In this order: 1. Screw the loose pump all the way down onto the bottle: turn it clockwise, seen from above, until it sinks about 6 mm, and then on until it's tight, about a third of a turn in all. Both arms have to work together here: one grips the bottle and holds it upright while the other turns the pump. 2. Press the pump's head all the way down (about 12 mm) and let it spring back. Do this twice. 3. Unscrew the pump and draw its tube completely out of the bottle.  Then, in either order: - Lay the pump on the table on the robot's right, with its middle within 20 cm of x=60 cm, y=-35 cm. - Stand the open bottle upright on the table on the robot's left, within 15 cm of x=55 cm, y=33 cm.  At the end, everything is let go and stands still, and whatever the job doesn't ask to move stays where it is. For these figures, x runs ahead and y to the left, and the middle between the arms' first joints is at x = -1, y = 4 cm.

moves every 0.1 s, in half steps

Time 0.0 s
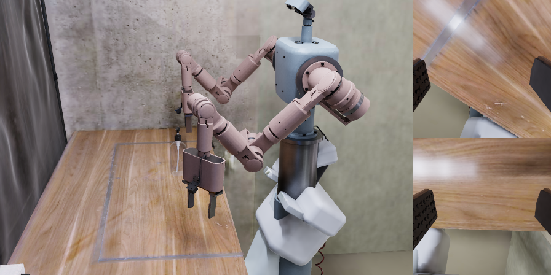C520 R476691791502600497487503599082e518656817 L496689586495600499425496566082e539656615

L496502501500502502500e500502500
L483506496497510505500e505506495
L462510497493522511500e508510494
L441514504492534515500e513516491
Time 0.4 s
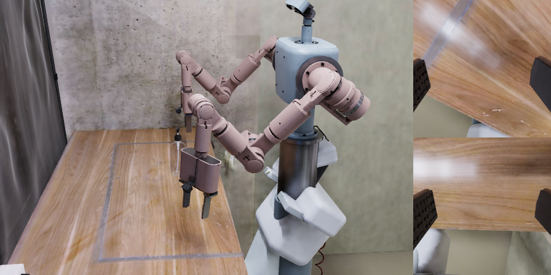C520 R476691791502600497487503599082e518656817 L490689587488599498433493574082e540658615

L424518515491542520500e517520490
L413520528490550524500e521524489
L404522549489558528500e525528490
L400522573491564531500e529530489
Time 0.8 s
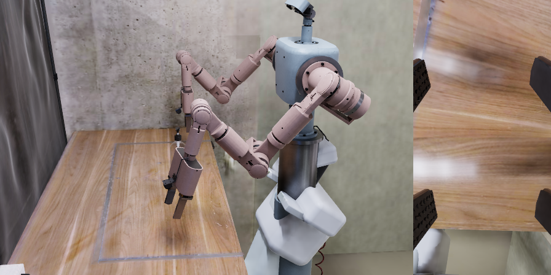C520 R476691791502600497487503599082e518656817 L470692596467595501469489594082e544662613

L404520598494568534500e532532487
L414520625496570534500e534532488
L429518650499570537500e538534489
L449516671503570538500e540534487
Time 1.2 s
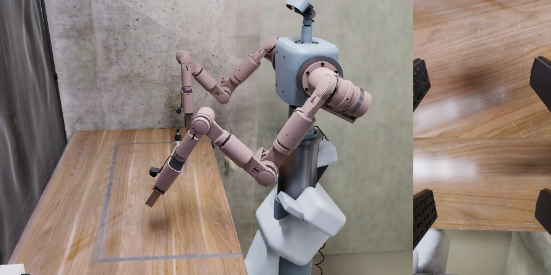C520 R476691791502600497487503599082e518656817 L452694624447582522522489597082e550668611

L472512685508568537500e542532488
L497508693512564536500e542530489
L521502694516558535500e544530490
L543496689519554533500e544528490
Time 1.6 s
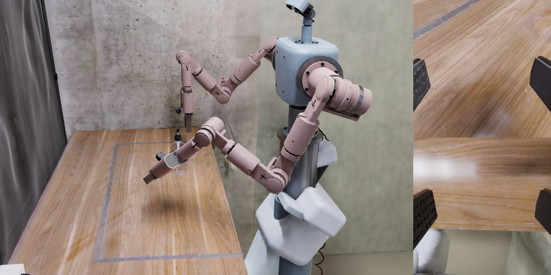C520 R476691791502600497487503599082e518656817 L451692665443562554565493576082e559674610

L558490677521546532500e543526492
L566486660524538528500e543524492
L573486639523532524500e539522493
L573484616522526520500e534518494
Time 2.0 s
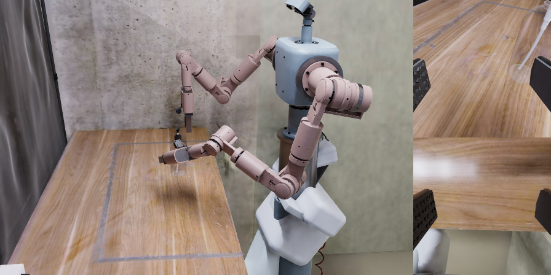C520 R476691791502600497487503599082e518656817 L462687694449541575582498557082e566679609

L569484597521520515500e532516493
L560486576520516511500e528512494
L550492555517512508500e524510495
L535496535511506505500e520508494
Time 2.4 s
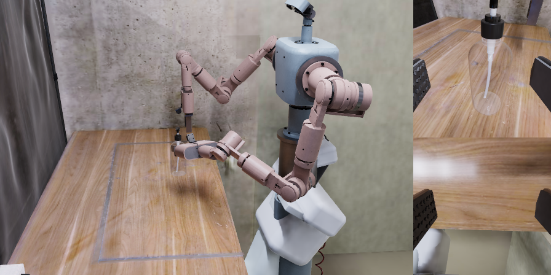C520 R476691791502600497487503599082e518656817 L474681712455523586589499546082e571681608

L522502520505502503500e511506497
L511508507e505502495
L504510499
L503510497
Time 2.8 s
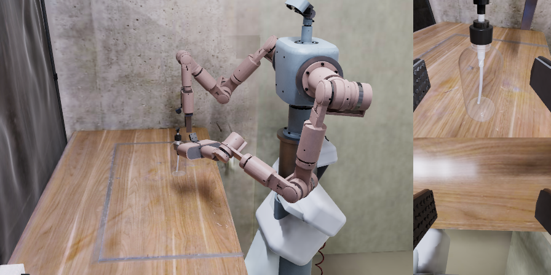C520 R476691791502600497487503599082e518656817 L476681714455520587589499546082e573682608

L503510497
L503510497
L502510499
L500506498
hold
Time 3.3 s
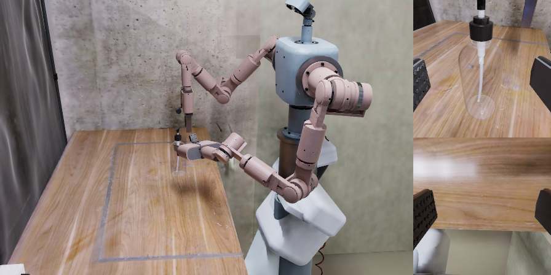C520 R476691791502600497487503599082e518656817 L476682713455521587589499546082e573682608

hold
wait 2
L499506506e495498503
L492518523500504500500e487494513
L484536541e475490525
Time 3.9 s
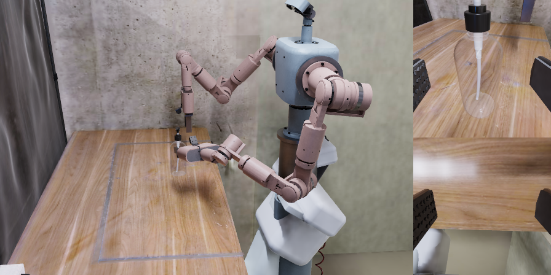C520 R476691791502600497487503599082e518656817 L475686716457522587590500544082e571681609

L474546556502504499500e469484536
L469556560e465480543
L467560560e462478546
L469562552502498499500e464476545
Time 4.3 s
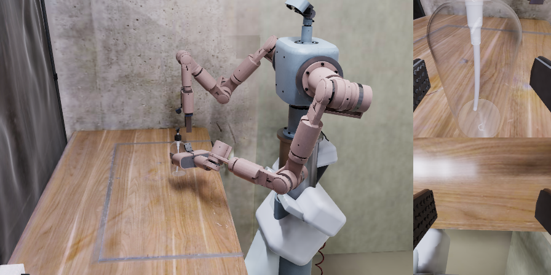C520 R476691791502600497487503599082e518656817 L469698728458521588590501543082e564677617

L473558543500496498500e470478540
L480546532499494496500e476482531
L487526520e485488521
L494510507e494494509
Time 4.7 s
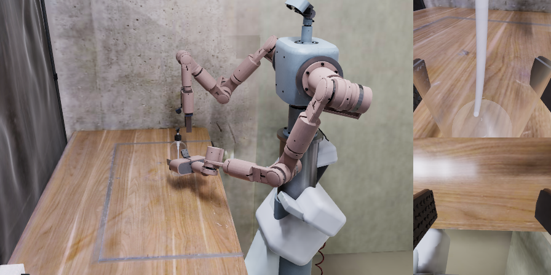C520 R476691791502600497487503599082e518656817 L466706733456522587589500545082e560674623

hold
hold
hold
hold
R498494489500494500500 L500500500500500500460
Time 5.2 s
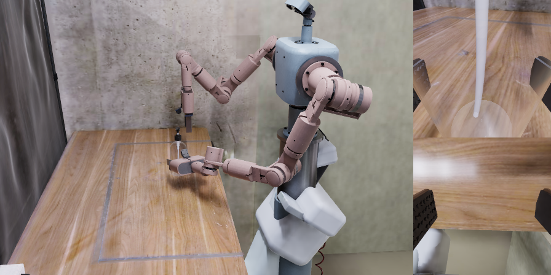C520 R476691791502600497487503599082e517656817 L466706733456522587589500545076e560674623

R497488479500488500500 L500500500500500500460
R496484474500486500500 L500500500500500500460
R495484476500484500500e483476510 L500500500500500500460e479494474
R496484474500484502500e484472517 L500500500500500500460e476492470
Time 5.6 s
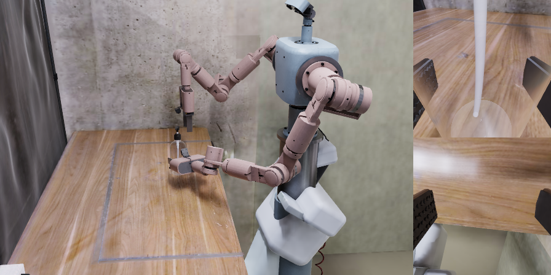C520 R476688786502600497476503597082e515653816 L466705734456522587589499545069e559674621

R497486485500488502500
R497486485500490500500
R497486479500488500500
R496484474500486500500e482472506 Le477490476
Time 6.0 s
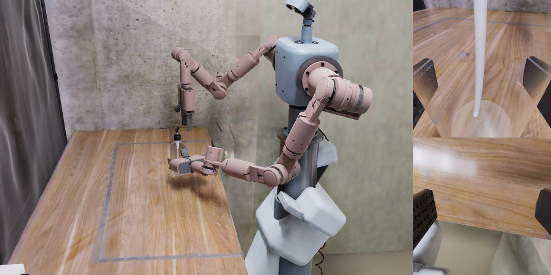C520 R475685782502600497468503595082e512650816 L466706734456522587589500545069e557673620

R496484474500484500500e481466512 Le475490475
R495482478501484502500
R496486483502490500500
R496488481500488500500
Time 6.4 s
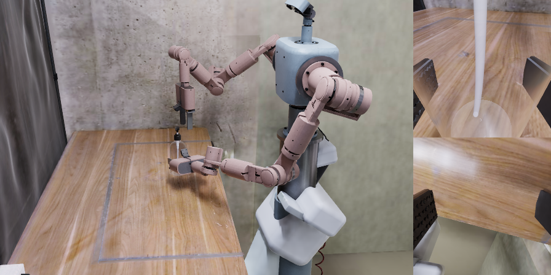C520 R474683778502600498460503592082e510646816 L466706734456522587589500545069e555672617

R497486477500486500500e486472507
R495484476500486500500e484466508 Le487492487
R495482478500484502500 Le486492488
R495482476500486502500
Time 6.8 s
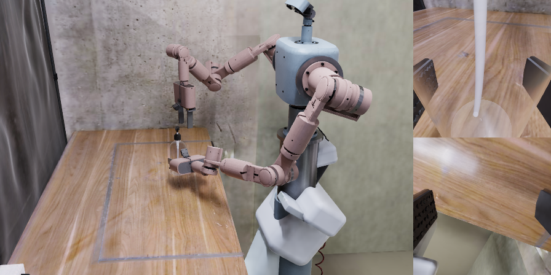C520 R474679773502600498450502587082e506640816 L466706734456522587589499545069e554671616

R496488481500490500500
R496488481500490500500e487474501
R497486477500486500500e485468503
R495482476500484502500
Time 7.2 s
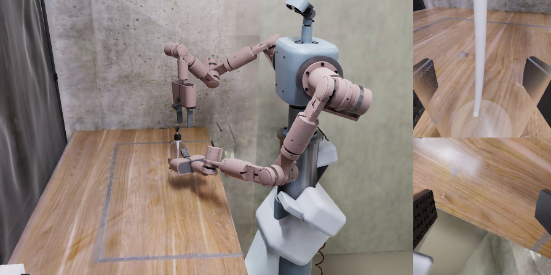C520 R473677768502600498442503582082e504636815 L466706734456522587589499545069e553671616

R495482476500486502500
R496484474500486500500
R496488481500488500500
R496488481500490500500e489474495
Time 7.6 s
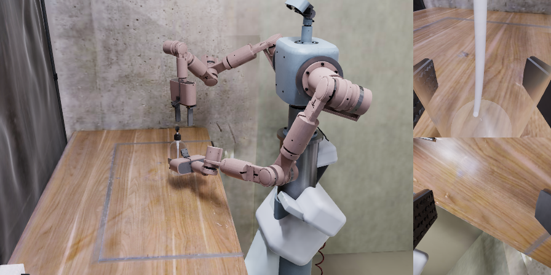C520 R473674764502600498436502576082e502633812 L466706734456522587589499545069e553671616

R497486479500488500500e489470495
R495482476500484500500
R496482474500484502500
R498484475500486502500
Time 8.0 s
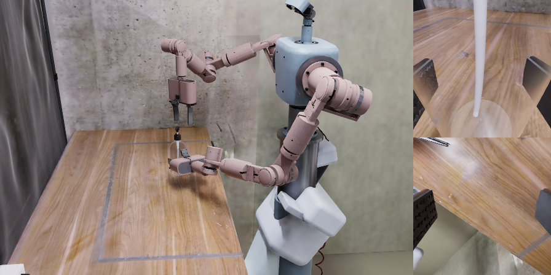C520 R472671759502600498427502569082e500628809 L466706734456522587589499545069e553671616

R498488481500490500500
R496488481500490500500
R497486477500486500500e490472489
R496484474500486500500e490468489
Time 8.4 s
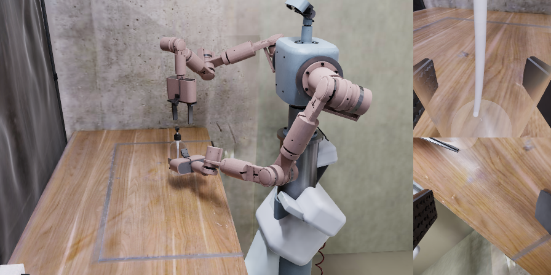C520 R472668755502600498421503562082e498624806 L466706734456522587589499545069e553671616

R495482476501486502500
R496482474501486502500
R497488479500488500500
R496488481500490500500
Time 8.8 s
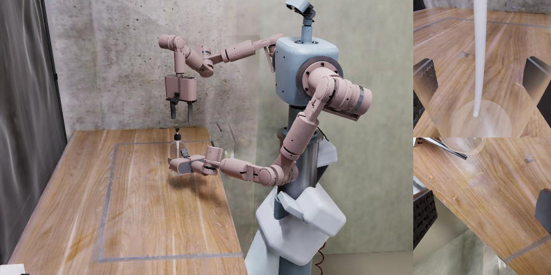C520 R471666750502600499416502554082e497620803 L466706734456522587589499545069e553671616

R497486479500488500500
R498484475500486500500
R496484474500486500500
R496482474500486502500
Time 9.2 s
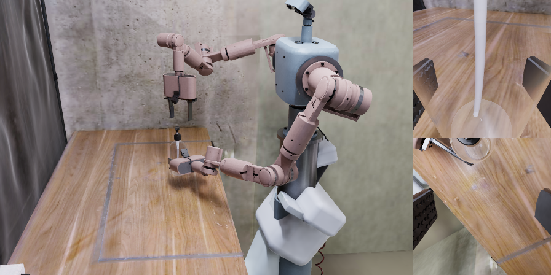C520 R470663746502600499411502545082e496617799 L466706734456522587589499545069e553671616

R496486481500490502500e496476491
R498488481500488500500e496476491
R497486479500486500500
R496484474500486500500
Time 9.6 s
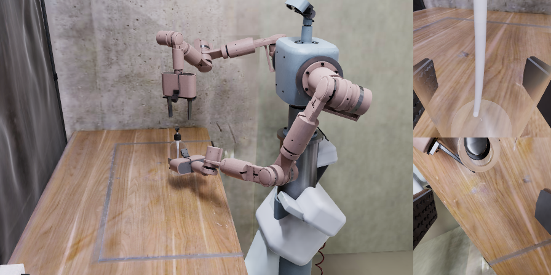C520 R470660741501600499407502537082e495612796 L466706734456522587589499545069e553671616

R497486477500488500500 Le493496494
R498486481500490500500 Le493496494
R498488483500490502500
R497492485500492502500
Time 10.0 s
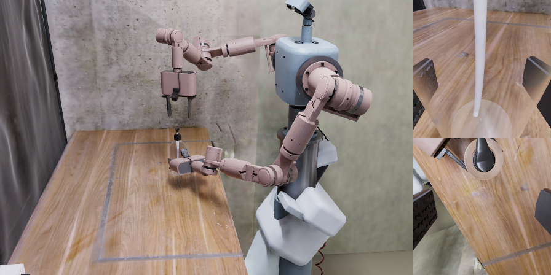C520 R469657738501600499404501529082e495610792 L466706734456522587589500545069e552671615

R497492487500494500500
R499492487500494500500
R499492487500494500500
R498494489500494500500
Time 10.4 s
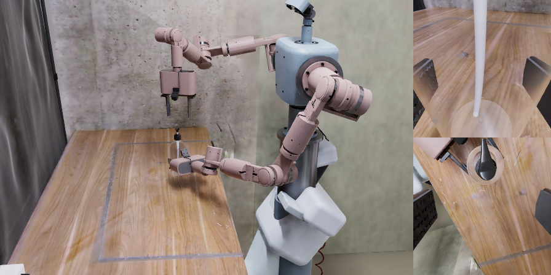C520 R469656735501600499403501525082e495608790 L466706734456522587589499545069e552671615

R498494489500494500500
R498494491500494500500
R498494491
R499494494500496500500
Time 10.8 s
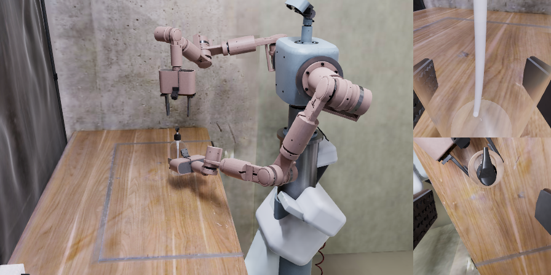C520 R469655733501600499402502521082e495606788 L466706734456522587589499545069e552671615

R499496494
R499496494500496500500
R499496494
R499496496
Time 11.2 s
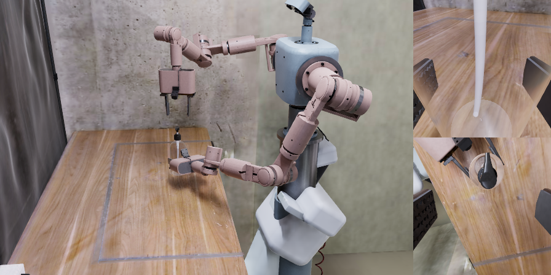C520 R469654732501600499402502519082e495605787 L466706734456522587589499545069e552671615

R499498496500498502500
R499498496
R499498496500496500500
R499498496
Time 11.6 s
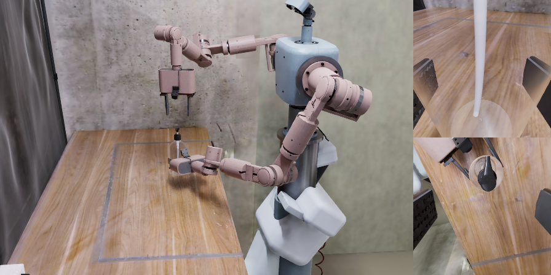C520 R469654731501600499401501517082e495605786 L466706734456522587589499545069e552671615

R499496496
R499496496500498500500
R499496496
R499498496502498500500
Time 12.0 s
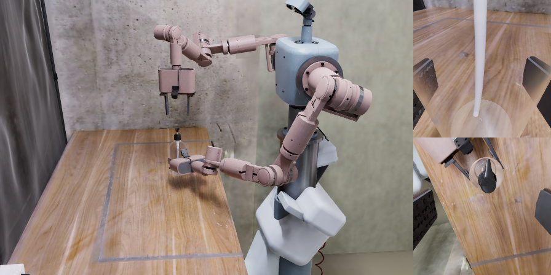C520 R468653731501600499401501516082e495604786 L466706734456522587589499545069e552671615

R499498496502496500500
R499498496
hold
hold
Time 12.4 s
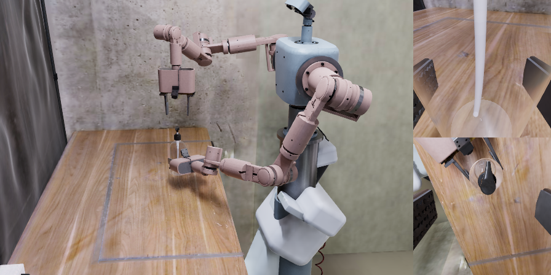C520 R468653730501600500401501514082e495605785 L466706734456522587589499545069e552671615

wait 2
R494556501e502538511
R490662500e511602523
R500690502e518618527
R509610506e512568517
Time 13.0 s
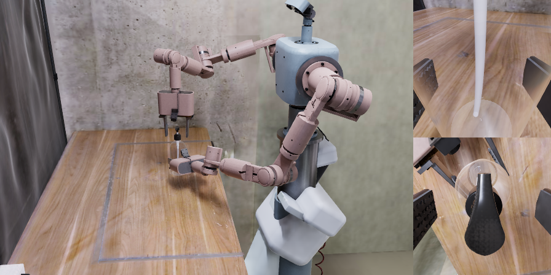C520 R467679730501600500401501515082e497618788 L466706734456522587589499545069e552671615

R506528501
hold
hold
hold
R498502500498500500460
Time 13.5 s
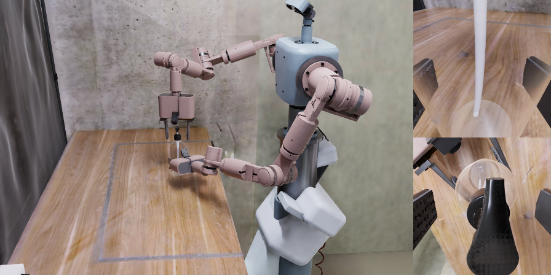C520 R467680730501600500401501514071e498620788 L466706734456522587589499545069e552671615

R498504501498500500460
R498502501500502500460
R500500500500500500460
R500500500500500500467
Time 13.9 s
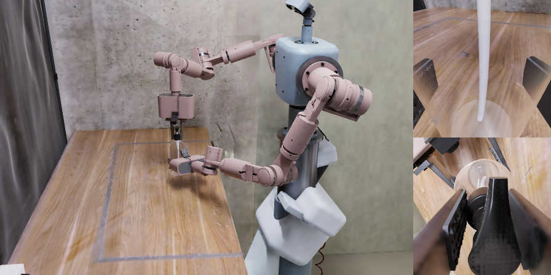C520 R467680730501600499401501515030e498620789 L466706734456522587589500545069e552671615

R500502500500518500471
R500504498500534500471
R500504500500538500471
R500502500500538500490
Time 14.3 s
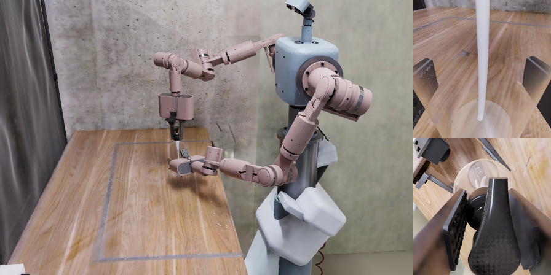C520 R467681730501600499407501538029e498622788 L466706734456522587589499546069e552671615

R500502500500538500490
R500502500500538500490
R500502500500538500490
R500504500500538500490
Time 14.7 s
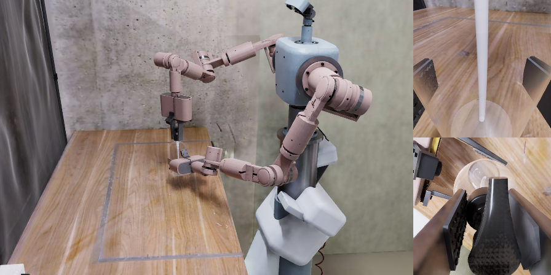C520 R467681730501600499422501563029e498623787 L466706734456522587589499546069e552671615

R500504500500538500490
R500504500500538500490
R500504500500538500490
R500504500500538500490
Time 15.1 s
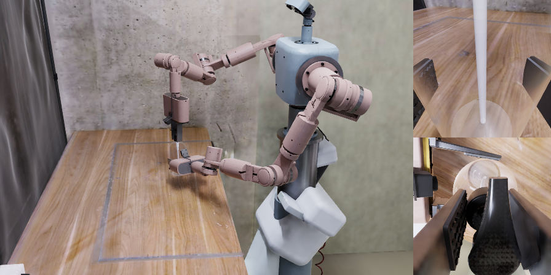C520 R467682730501600499444501583029e499625786 L466706734456522587589499546069e552671615

R500502500500540500490
R500502500500540500490
R500502498500538500490
R500500498500538500490
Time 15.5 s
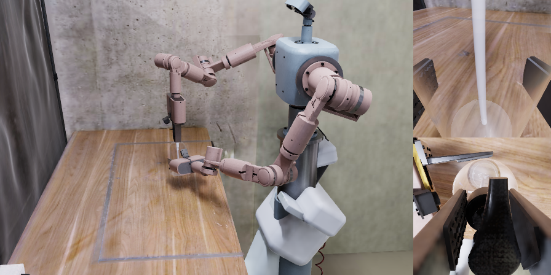C520 R467682730500600499468501595029e500627785 L465706734456522587589499546069e552671615

R500500500500538500490
R500500500500538500490
R500500498500538500490
R500500498498538500490
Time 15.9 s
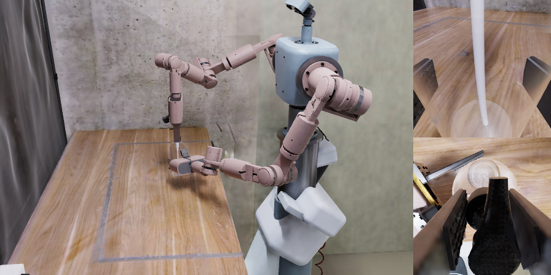C520 R467682730500600500500500600029e501629783 L465706734456522587589500545069e552671615

R500500500498538500490
R500502500500538500490
R500500498500540500490
R500500498500540500490
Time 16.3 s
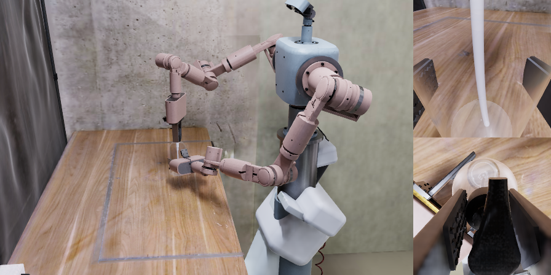C520 R467682730501600500528500596029e502631782 L465706734456522587589500545069e552671615

R500500500500540500490
R500502498500540500490
R500500498500540500490
R500500498500540500490
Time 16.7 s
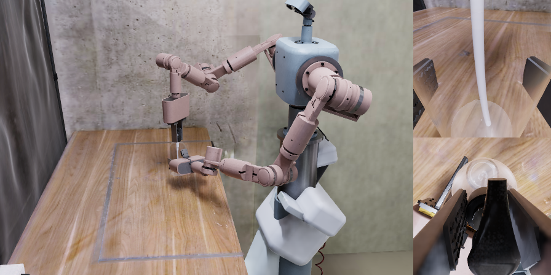C520 R467682730500600500555500584029e503633780 L465706733456522587589501545069e552671615

R498500500498538500490
R498500500498534500490
R500500498500524500490
R500500498500510500490
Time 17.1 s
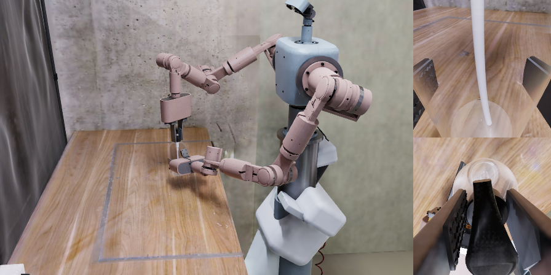C520 R467682730500600500568500574030e504634779 L466706733456522587589500545069e552671615

hold
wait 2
R500500500500504500515
R500500500500504500515
R500500500500498500510
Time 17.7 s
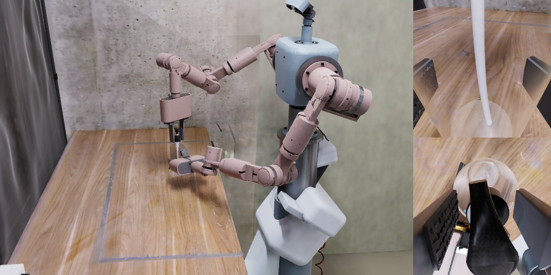C520 R467682730500600499571500571045e504634779 L465706733456522587589500545069e552671615

hold
hold
hold
R500470500
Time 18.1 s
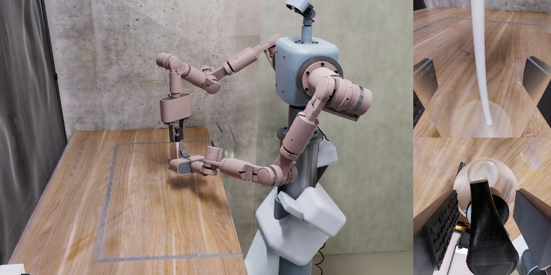C520 R467682730501600499570500571044e503633778 L465706733456522587589500545069e552671615

R500440500
R499424498
R499424498
R498454500
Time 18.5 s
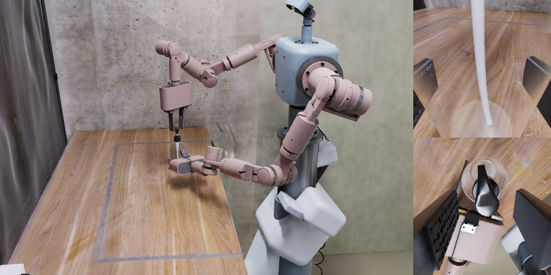C520 R467668730500600499570501572044e501626776 L465706733456522587589500545069e552671615

R498484500
hold
hold
R500500500500500500460
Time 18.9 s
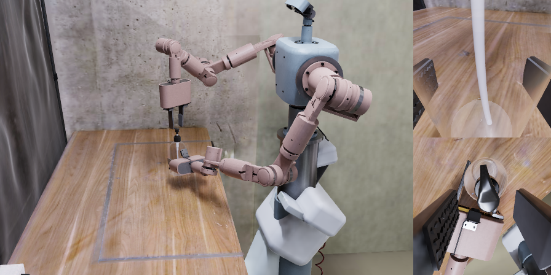C520 R467667730500600499570501572033e500624776 L465706733456522587589500545069e552671615

R500500500500500500460
R500500500502500500478
R500500500500500500495
hold
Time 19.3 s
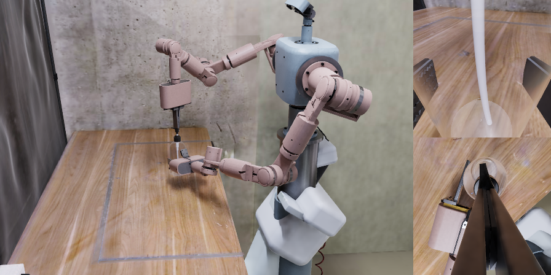C520 R467667730500600499570500572000e501624776 L465706733456522587589500545069e552671615

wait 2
R501504502
R501508504
R501512502
R502514500
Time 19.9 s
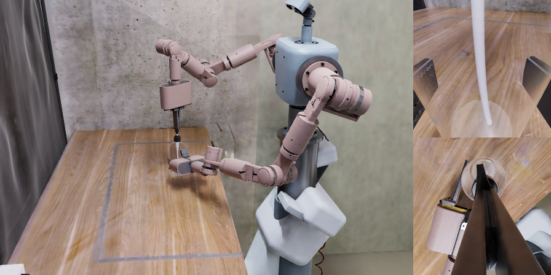C520 R467669730500600499570500572000e501626777 L465706733456522587589500545069e552671615

R500512500
R500512502
R500510500
R500510500
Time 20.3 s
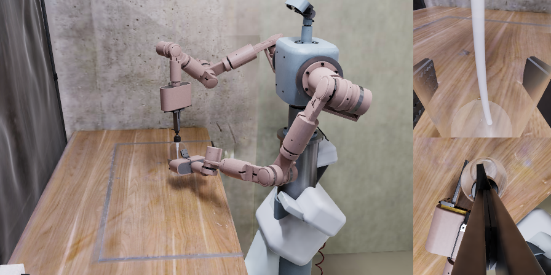C520 R467670730500600499570501572000e501627777 L465706733456522587589499545069e552671615

R500508500
R500508500
R500508500e497498512
R500506500e497496512
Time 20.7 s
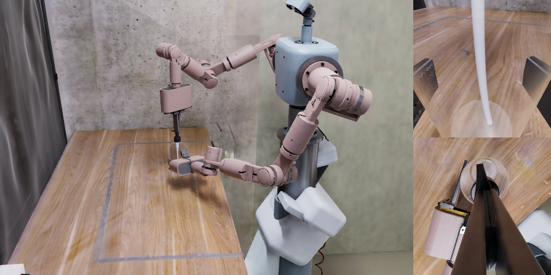C520 R467672730500600499570501572000e501627778 L465706733456522587589499545069e552671615

R500506502
R500506500
R500506500
R500506500
R500500500
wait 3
R500484500
R500464500
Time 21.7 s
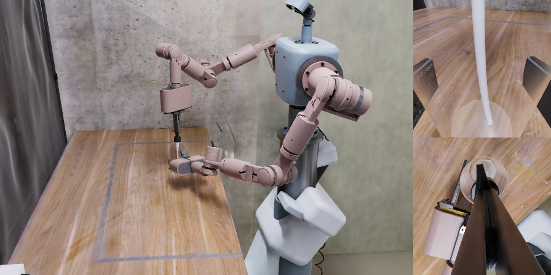C520 R467671730500600499570500572000e501626778 L465706733456522587589500545069e552671615

R500472500
R498490500
hold
hold
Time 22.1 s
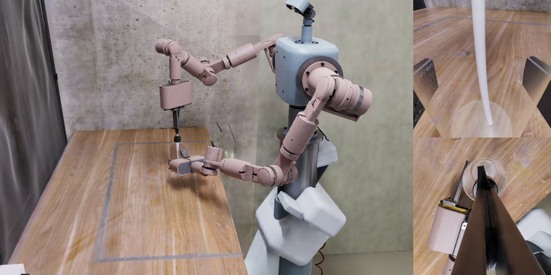C520 R467668730500600499570501572000e500624778 L465706733456522587589500545069e552671615

R500504500
R500510500
R502512500
R500512500
R500512500
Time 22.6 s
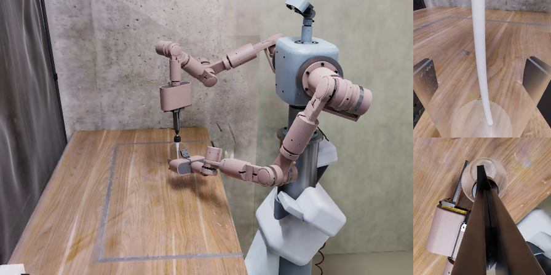C520 R467670730500600499570501572000e500625778 L465706733456522587589500545069e552671615

R500510500
R500508500
R500508500
R500508500
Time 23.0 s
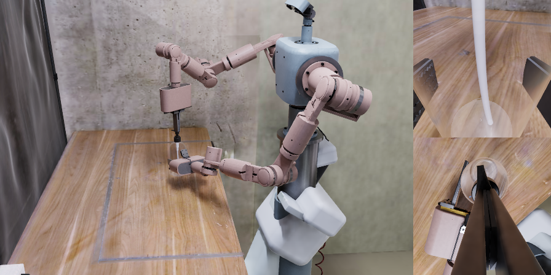C520 R467671730500600499570501572000e501626778 L465706733456522587589500545069e552671615

R500506500
R502506500
R502506500
R500506500e498498510
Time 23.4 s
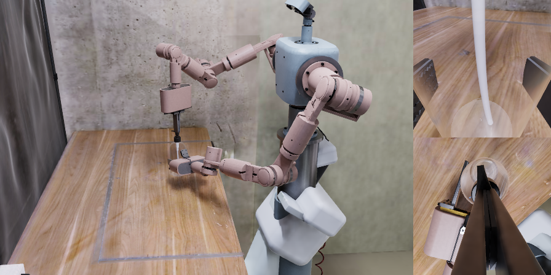C520 R467672730500600499570501572000e501627779 L465706733456522587589500545069e552671615

R500506500e498496510
R500500500
hold
hold
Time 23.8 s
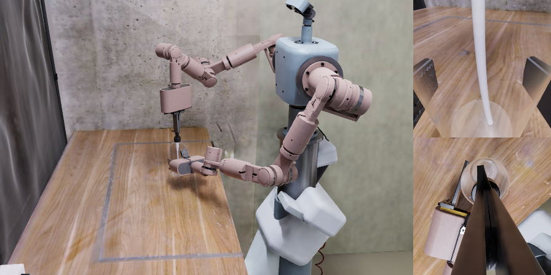C520 R467672730500600499570501572000e500626779 L465706733456522587589500545069e552671615

hold
R500484502500500500540
R500464500500500500540
R500472500500500500532
R498488500500500500511
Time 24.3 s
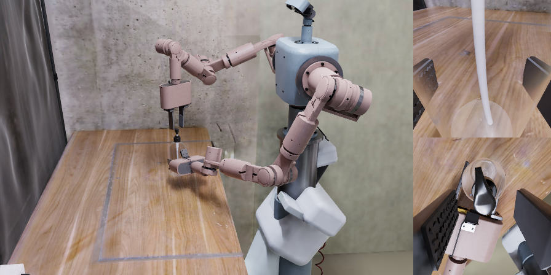C520 R467668730500600499570501572047e500623779 L465706733456522587589500546069e552671615

hold
hold
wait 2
R499530498500492500500e505518505
R499582498500480500500e513546515
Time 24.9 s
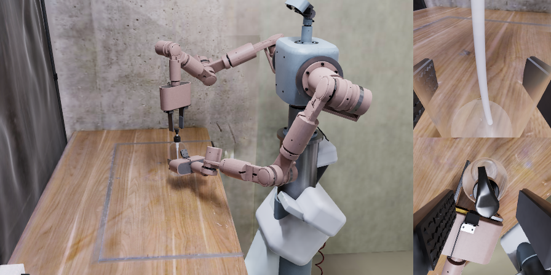C520 R466672730500600499566501575049e500625779 L465706733456522587589500546069e552671615

R502596500500478500500e516554518
R503556503502488500500e510530511
R502514500
hold
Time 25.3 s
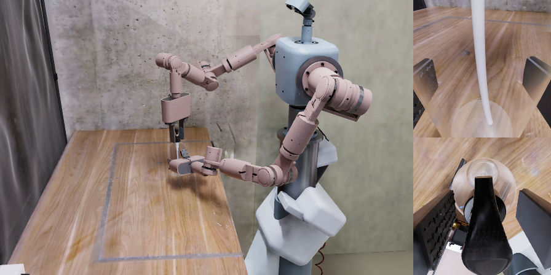C520 R467682730500600500560500580049e502631781 L465706733456522587589500546069e552671615

hold
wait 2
R500504500499502498460
R498506500499502498460
R498504500500502500471
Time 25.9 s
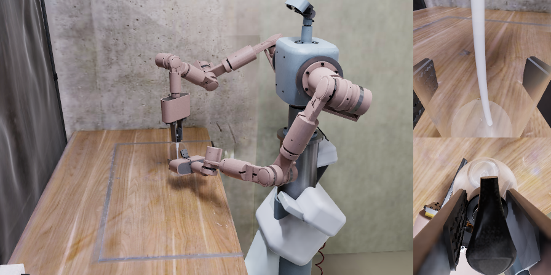C520 R467682730501600499561500580029e502631781 L465706733456522587589500546069e552671615

R500502500500500500471
R500500500500458500471
R500500500500418500490
R498500500500408500490
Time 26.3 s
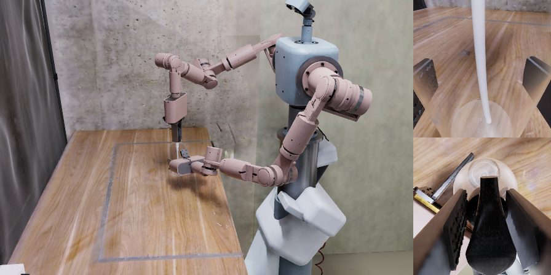C520 R467682730501600499525501597029e501629783 L465706733456522587589500546069e552671615

R498500500500408500490
R500500502498408501490
R500500500498408501490
R498500501500432500490
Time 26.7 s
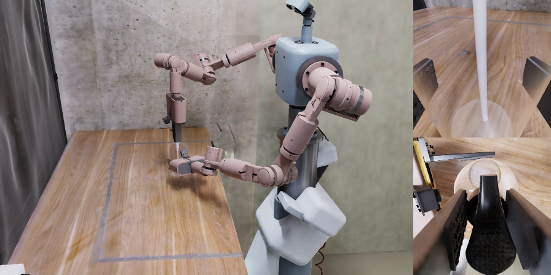C520 R467682730500600498459502591029e499625787 L465706733456522587589500546069e552671615

R498498501502456500490
R500498500500462500490
R500498500500462500490
R500496500500462500490
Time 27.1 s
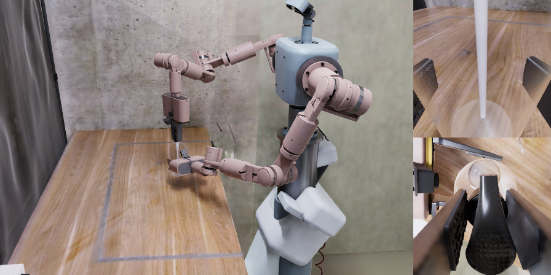C520 R467682730501600499436501577029e498623787 L465706733456522587589500546069e552671615

R500496500500460500490
R500496502500460500490
R500496502500462500490
R500496500500462500490
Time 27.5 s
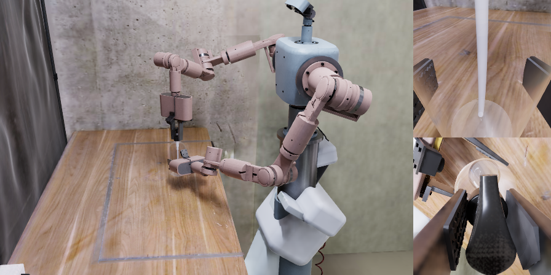C520 R467681730501600499414501552029e498621788 L465706733456522587589500546069e552671615

R500496500500462500490
R500492500500478500490
R500488500
R498478500
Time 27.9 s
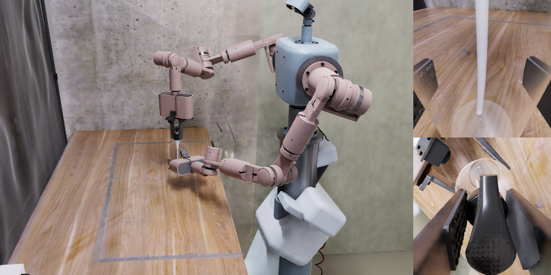C520 R467679730501600499408501539029e497619788 L465706733456522587589500545069e552671615

R498468500
R500450500
R500436500
R500414498
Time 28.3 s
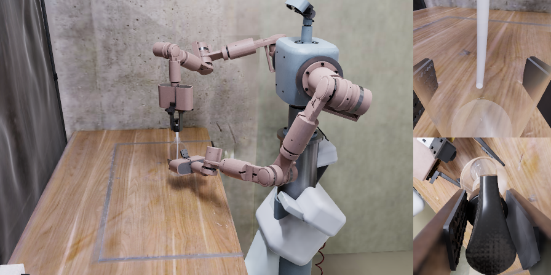C520 R467668730501600499408501539029e496612787 L465706733456522587589500545069e552671615

R500398498
R503386495
R506382493
R503380495
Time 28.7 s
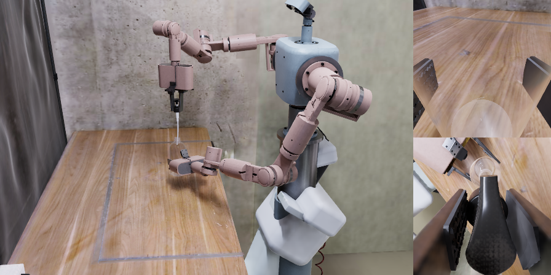C520 R468646730501600499408501540029e495598783 L465706733456522587589500545069e552671615

R499382496
R499430498
R500476498
hold
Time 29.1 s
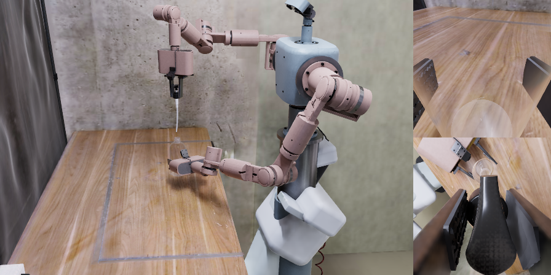C520 R468634729501600499408501540029e496589780 L465706733456522587589500545069e552671615

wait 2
R498504501500502500490e500502502
R490514508503508503490e499508504
R479528520507516506490e497516505
R468544529510524509490e496526509
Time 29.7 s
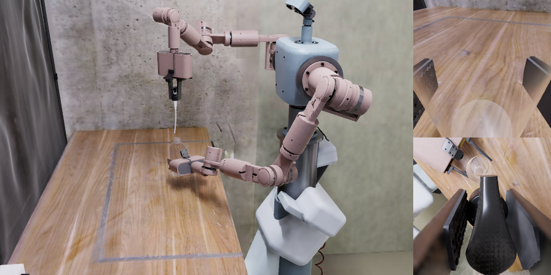C520 R465638732498600502412497547029e496591781 L465706733456522587589500545069e552671615

R460556540512530511490e495534511
R451568550515536514490e497540514
R446578561519540517490e496546516
R444586571520544521490e497554520
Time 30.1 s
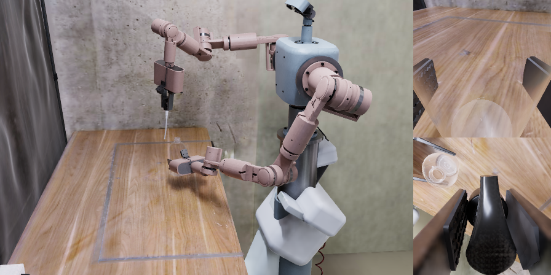C520 R454652742489598516430481569029e495599784 L465706733456522587589500545069e552671615

R441590581521546526490e499560522
R441592591522546530490e502564525
R444592597523546534490e506568528
R447590600524544539490e509572529
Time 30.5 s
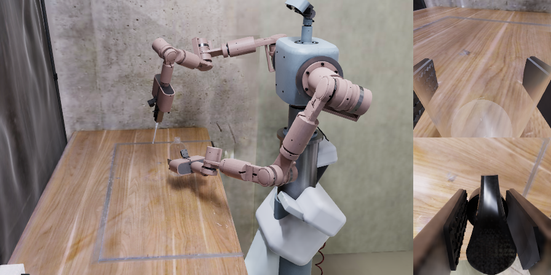C520 R442670761476590537465457583029e496612789 L465706733456522587589500545069e552671615

R451586601523540543490e513574530
R455580602522534546490e517576533
R460572599519530550490e522578536
R466564591516524551490e526578535
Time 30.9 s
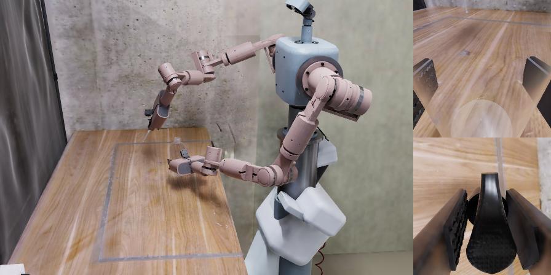C520 R432685781458571556506440580029e500627796 L465706733456522587589500545069e552671615

R471558577514518553490e531574534
R478554565510510554490e534572537
R486548550508502553490e538570538
R491542537504496550490e540568538
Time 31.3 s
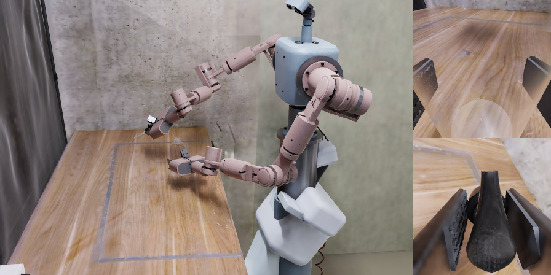C520 R427694793438547563536445575029e506641803 L465706733456522587589500545069e552671615

R498540518499490547490e543564537
R507538504496484544490e544558537
R516536492492480541490e547554536
R524536479487476536490e547550534
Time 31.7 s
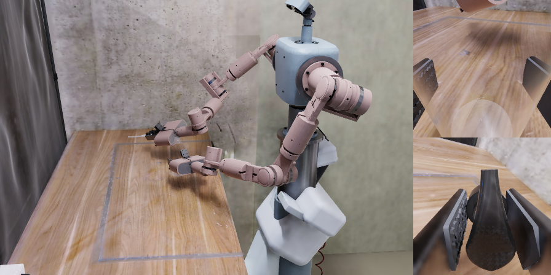C520 R428700793420526553543464583029e515653810 L465706733456522587589500545069e552671615

R530536468486474532490e548544532
R536536461483474527490e544540529
R541534456483474521490e543534527
R544530455484474517490e541530526
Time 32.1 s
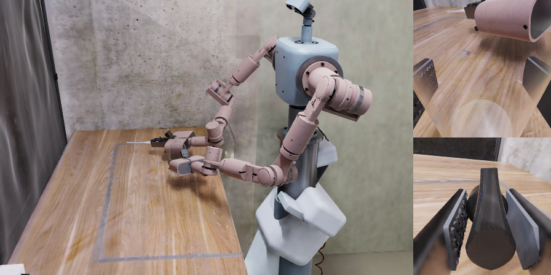C520 R435706785407515535532483593029e524660816 L465706733456522587589500545069e552671615

R546528455482474514490e537526525
R545526459483476510490e534520523
R541522465486482507490e529516517
R534516471489486503490e522512511
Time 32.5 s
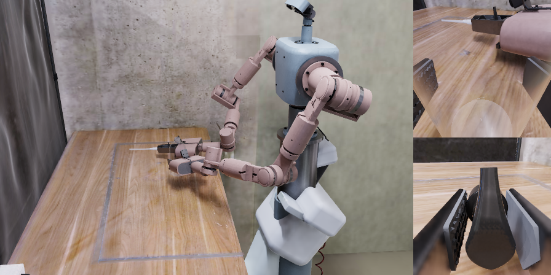C520 R443711777402511519518497598029e530664820 L465706733456522587589500545069e552671615

R526512477493488502490e516508510
R515508489496492501490e509504506
R507504496e503502503
hold
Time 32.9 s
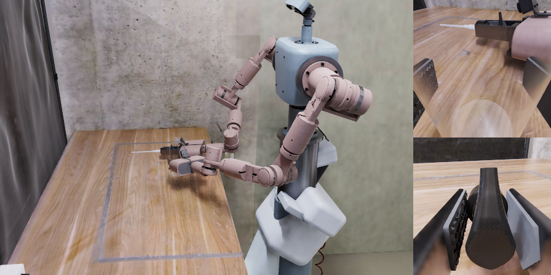C520 R446712774402511514514500599029e532665822 L465706733456522587589500545069e552671615

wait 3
R500502500
R500504500
R500504500
R500504500
R500506500
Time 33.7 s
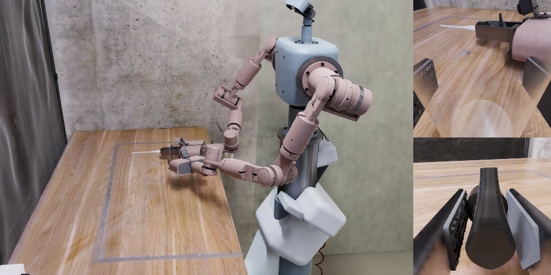C520 R446713774402511514514500599029e532665822 L465706733456522587589500545069e552671615

R500506500
R500506500
R500504500
R500506500
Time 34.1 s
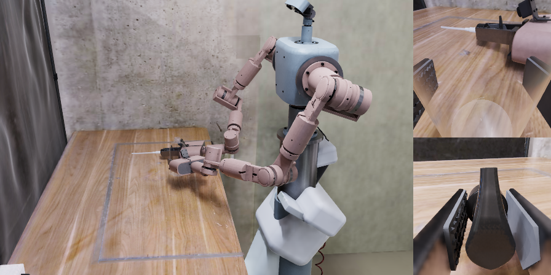C520 R446714774402511514514500599029e532666821 L465706733456522587589500545069e552671615

R500506500
R500506500
R500504500
R500504500
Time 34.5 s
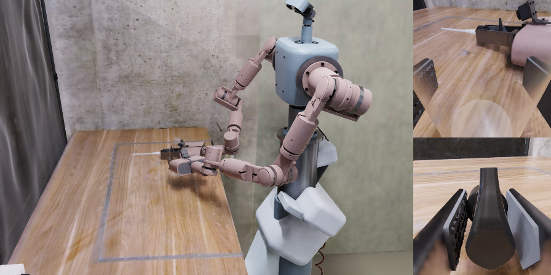C520 R446715775402511513514500599029e533666821 L465706733456522587589500545069e552671615

R500506500
R500506500
R500506498
R500504498
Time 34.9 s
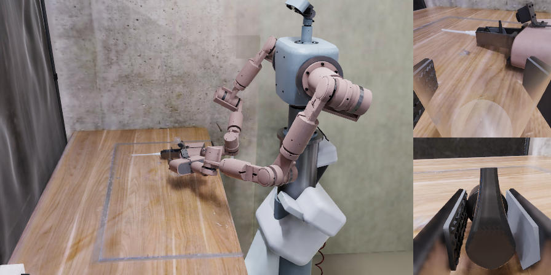C520 R446716774402511513514500599029e533667820 L465706733456522587589500545069e552671615

R500504500
R498506500
R500506500
R500506500500502500490
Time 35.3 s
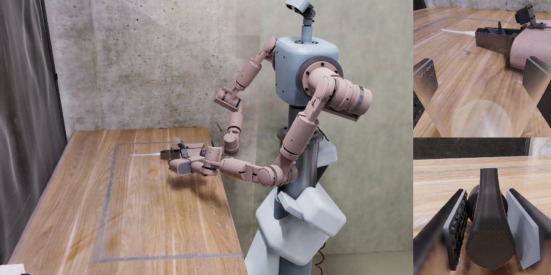C520 R445716774401510514514500599029e533667820 L465706733456522587589500545069e552671615

R500506500
R500500500
R500500500
hold
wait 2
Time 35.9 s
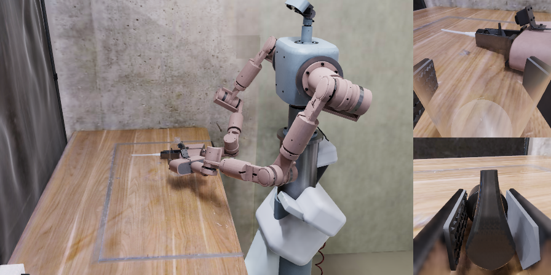C520 R445717774402510514514500599029e533667819 L465706733456522587589500545069e552671615

R500500500500500500540
R500500500500500500540
R500500500500500500540
R500500500500500500514
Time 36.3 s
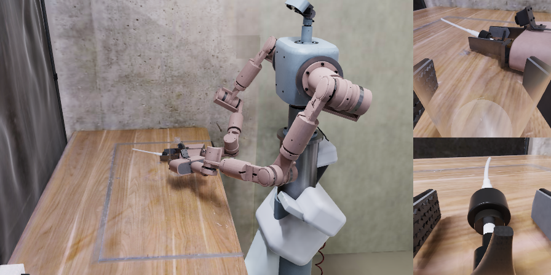C520 R446717774402511514514500599078e533667819 L465706733456522587589500545069e552671614

R500500500500500500506
hold
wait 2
R504458499498500489500 L500470500
R511416498497500477500 L500440500
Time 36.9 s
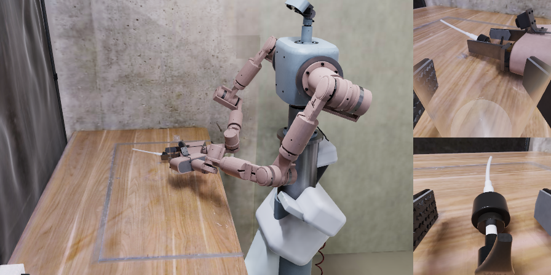C520 R447713773403517514514499599081e531664822 L466702734456522587589495546069e551670613

R508392502494500474500 L500426498496502509490e517514496
R508392502492500473500 L499428498496502507490e538526522
R501434502495500486500 L498458500
R496476501e483480504 L498484501
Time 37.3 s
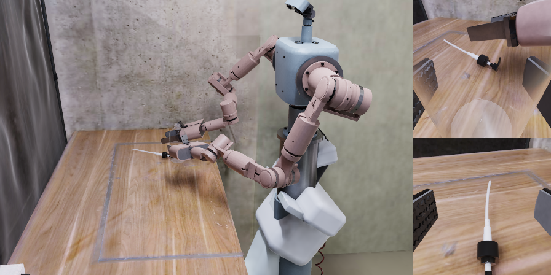C520 R448696774406531513514500599081e523654831 L466690734456522587589500545069e554672613

R500500502e492492498 L500498500
hold
hold
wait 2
L494500490500498500490e504504499
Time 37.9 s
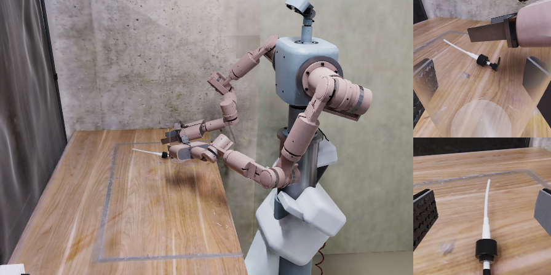C520 R448696774406531513514500599081e523653830 L466691734456522587589499545069e554672613

L481504467502494499490e512508493
L463508433503488495490e522514485
L448514399504482493490e532520477
L440520366505476495490e542524471
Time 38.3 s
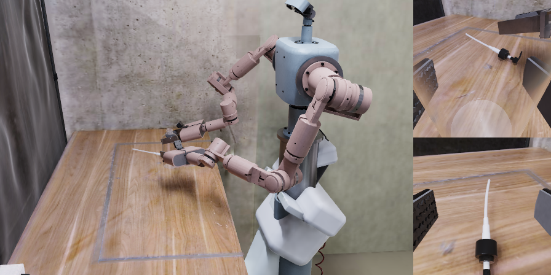C520 R448696774406531513514500599081e523653830 L457692718448521583584497553069e559675610

L440526338506474493490e551526467
L446530314504472493490e556526466
L454528300503470497490e560524465
L470530291500470500490e564522466
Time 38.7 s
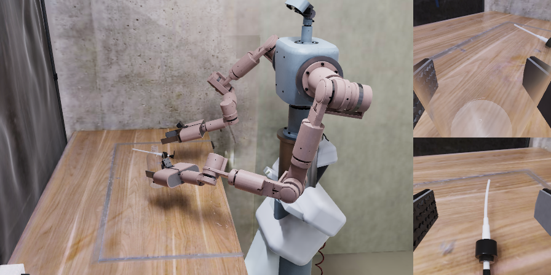C520 R448696774406531513514500599081e523653830 L447698680433521572572494569069e570680603

L485528291498472500490e563520470
L499524298496474501490e560516473
L509518319495476503490e555512478
L514512349495480503490e545508482
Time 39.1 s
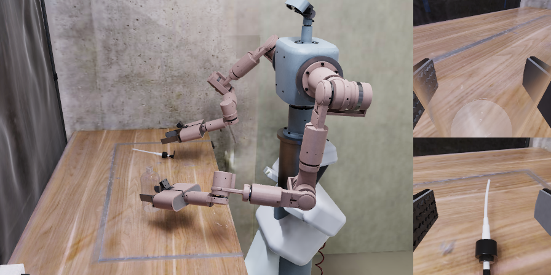C520 R448696774406531513514500599081e523653830 L446702641422522558559497581069e581683598

L517508387495486503490e534506486
L512504433496492501490e521504491
L506502475e509502498
L501500494
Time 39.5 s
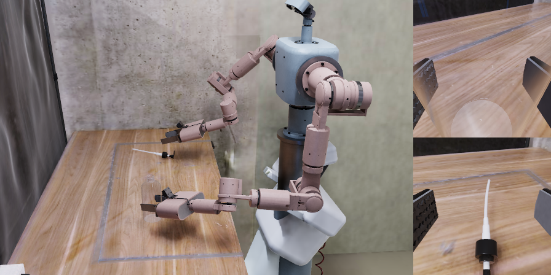C520 R448696774406531513514500599081e523653830 L448703628419523553555500584069e586684596

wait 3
L500502500
L500504500
L500504500
L500504500
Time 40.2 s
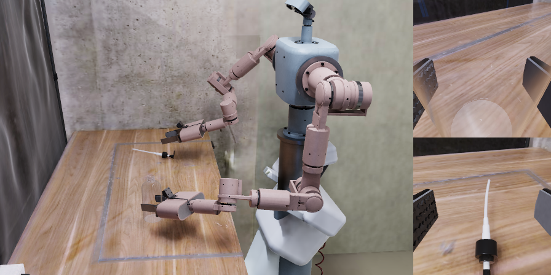C520 R448696774406531513514500599081e523653830 L449704629419523554555500584069e585684597

L500504500
L500506500
L500506500
L500504500
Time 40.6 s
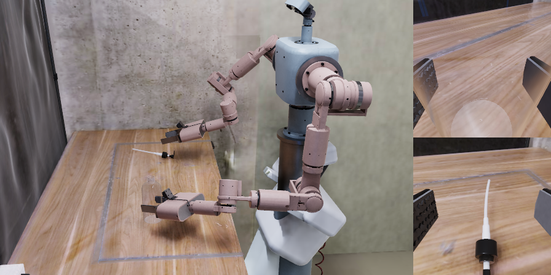C520 R448696774406531513514500599081e523653830 L449705629419523554555500584069e586684597

L500504500
L500506500
L500506500
L498504500
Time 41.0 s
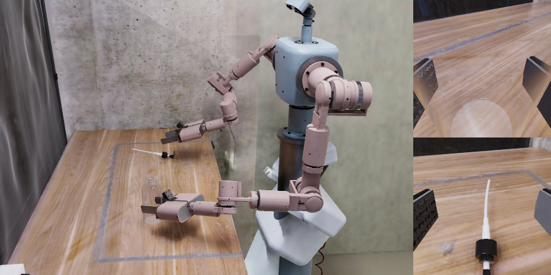C520 R448696774406531513514500599081e523653830 L449706629419523554555500584069e585684597

L500504500
L500504500
L500506500
L500506500
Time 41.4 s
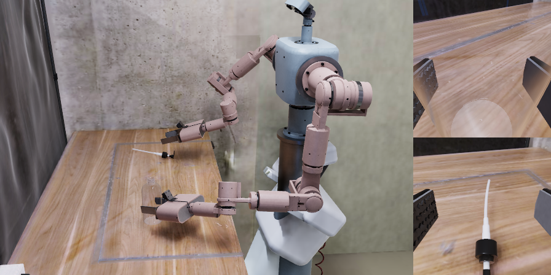C520 R448696774406531513514500599081e523653830 L448706629419522554555500584069e585684597

L500506500
L500506500
L500506500
L500500500
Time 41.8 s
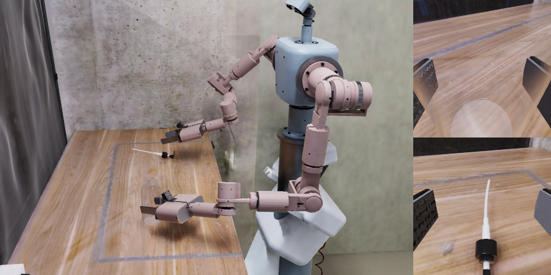C520 R448696774406531513514500599081e523653830 L448706629418522553555500584069e585684596

hold
hold
hold
hold
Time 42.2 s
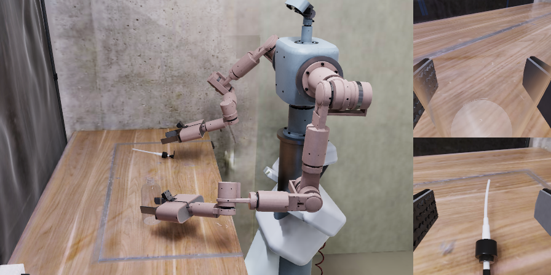C520 R448696774406531513514500599081e523653830 L448706629418522553555500584069e585684597

L500502500500500500514
L500502500500500500514
L500502500500500500509
hold
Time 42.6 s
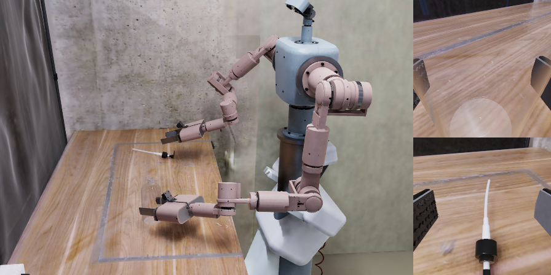C520 R448696774406531513514500599081e523653830 L448707629418522553555500584083e586684596

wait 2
L529476480
L558450463
L571442451
L573444452
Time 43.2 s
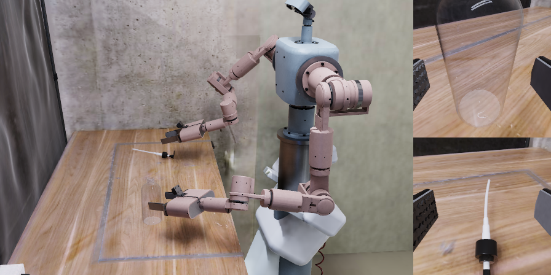C520 R448696774406531513514500599081e523653830 L459697622418522554555499584083e594685593

L544470472
L515494489
hold
hold
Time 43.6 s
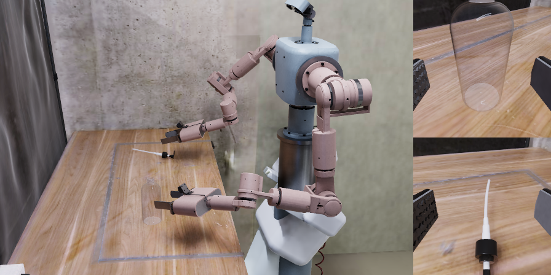C520 R448696774406531513514500599081e523653830 L463695618418523553554500584083e599685591

hold
hold
hold
hold
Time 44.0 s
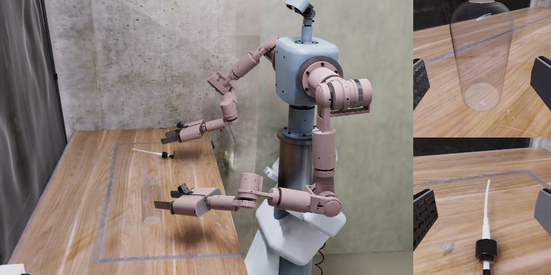C520 R448696774406531513514500599081e523653830 L463695618418523553554500584083e599685591

hold
hold
hold
hold
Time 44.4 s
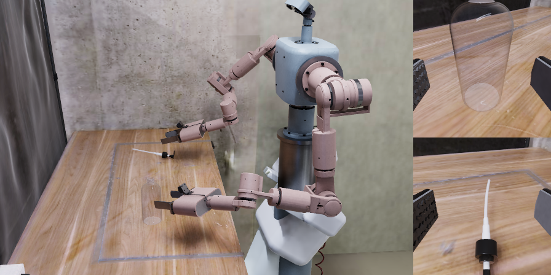C520 R448696774406531513514500599081e523653830 L463695618418522553554500584083e599685591

hold
hold
hold
hold
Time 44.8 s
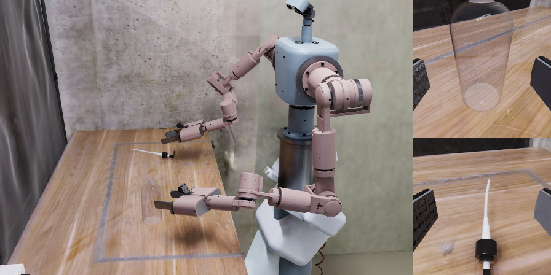C520 R448696774406531513514500599081e523653830 L463695618418522553554500584083e599685591

done
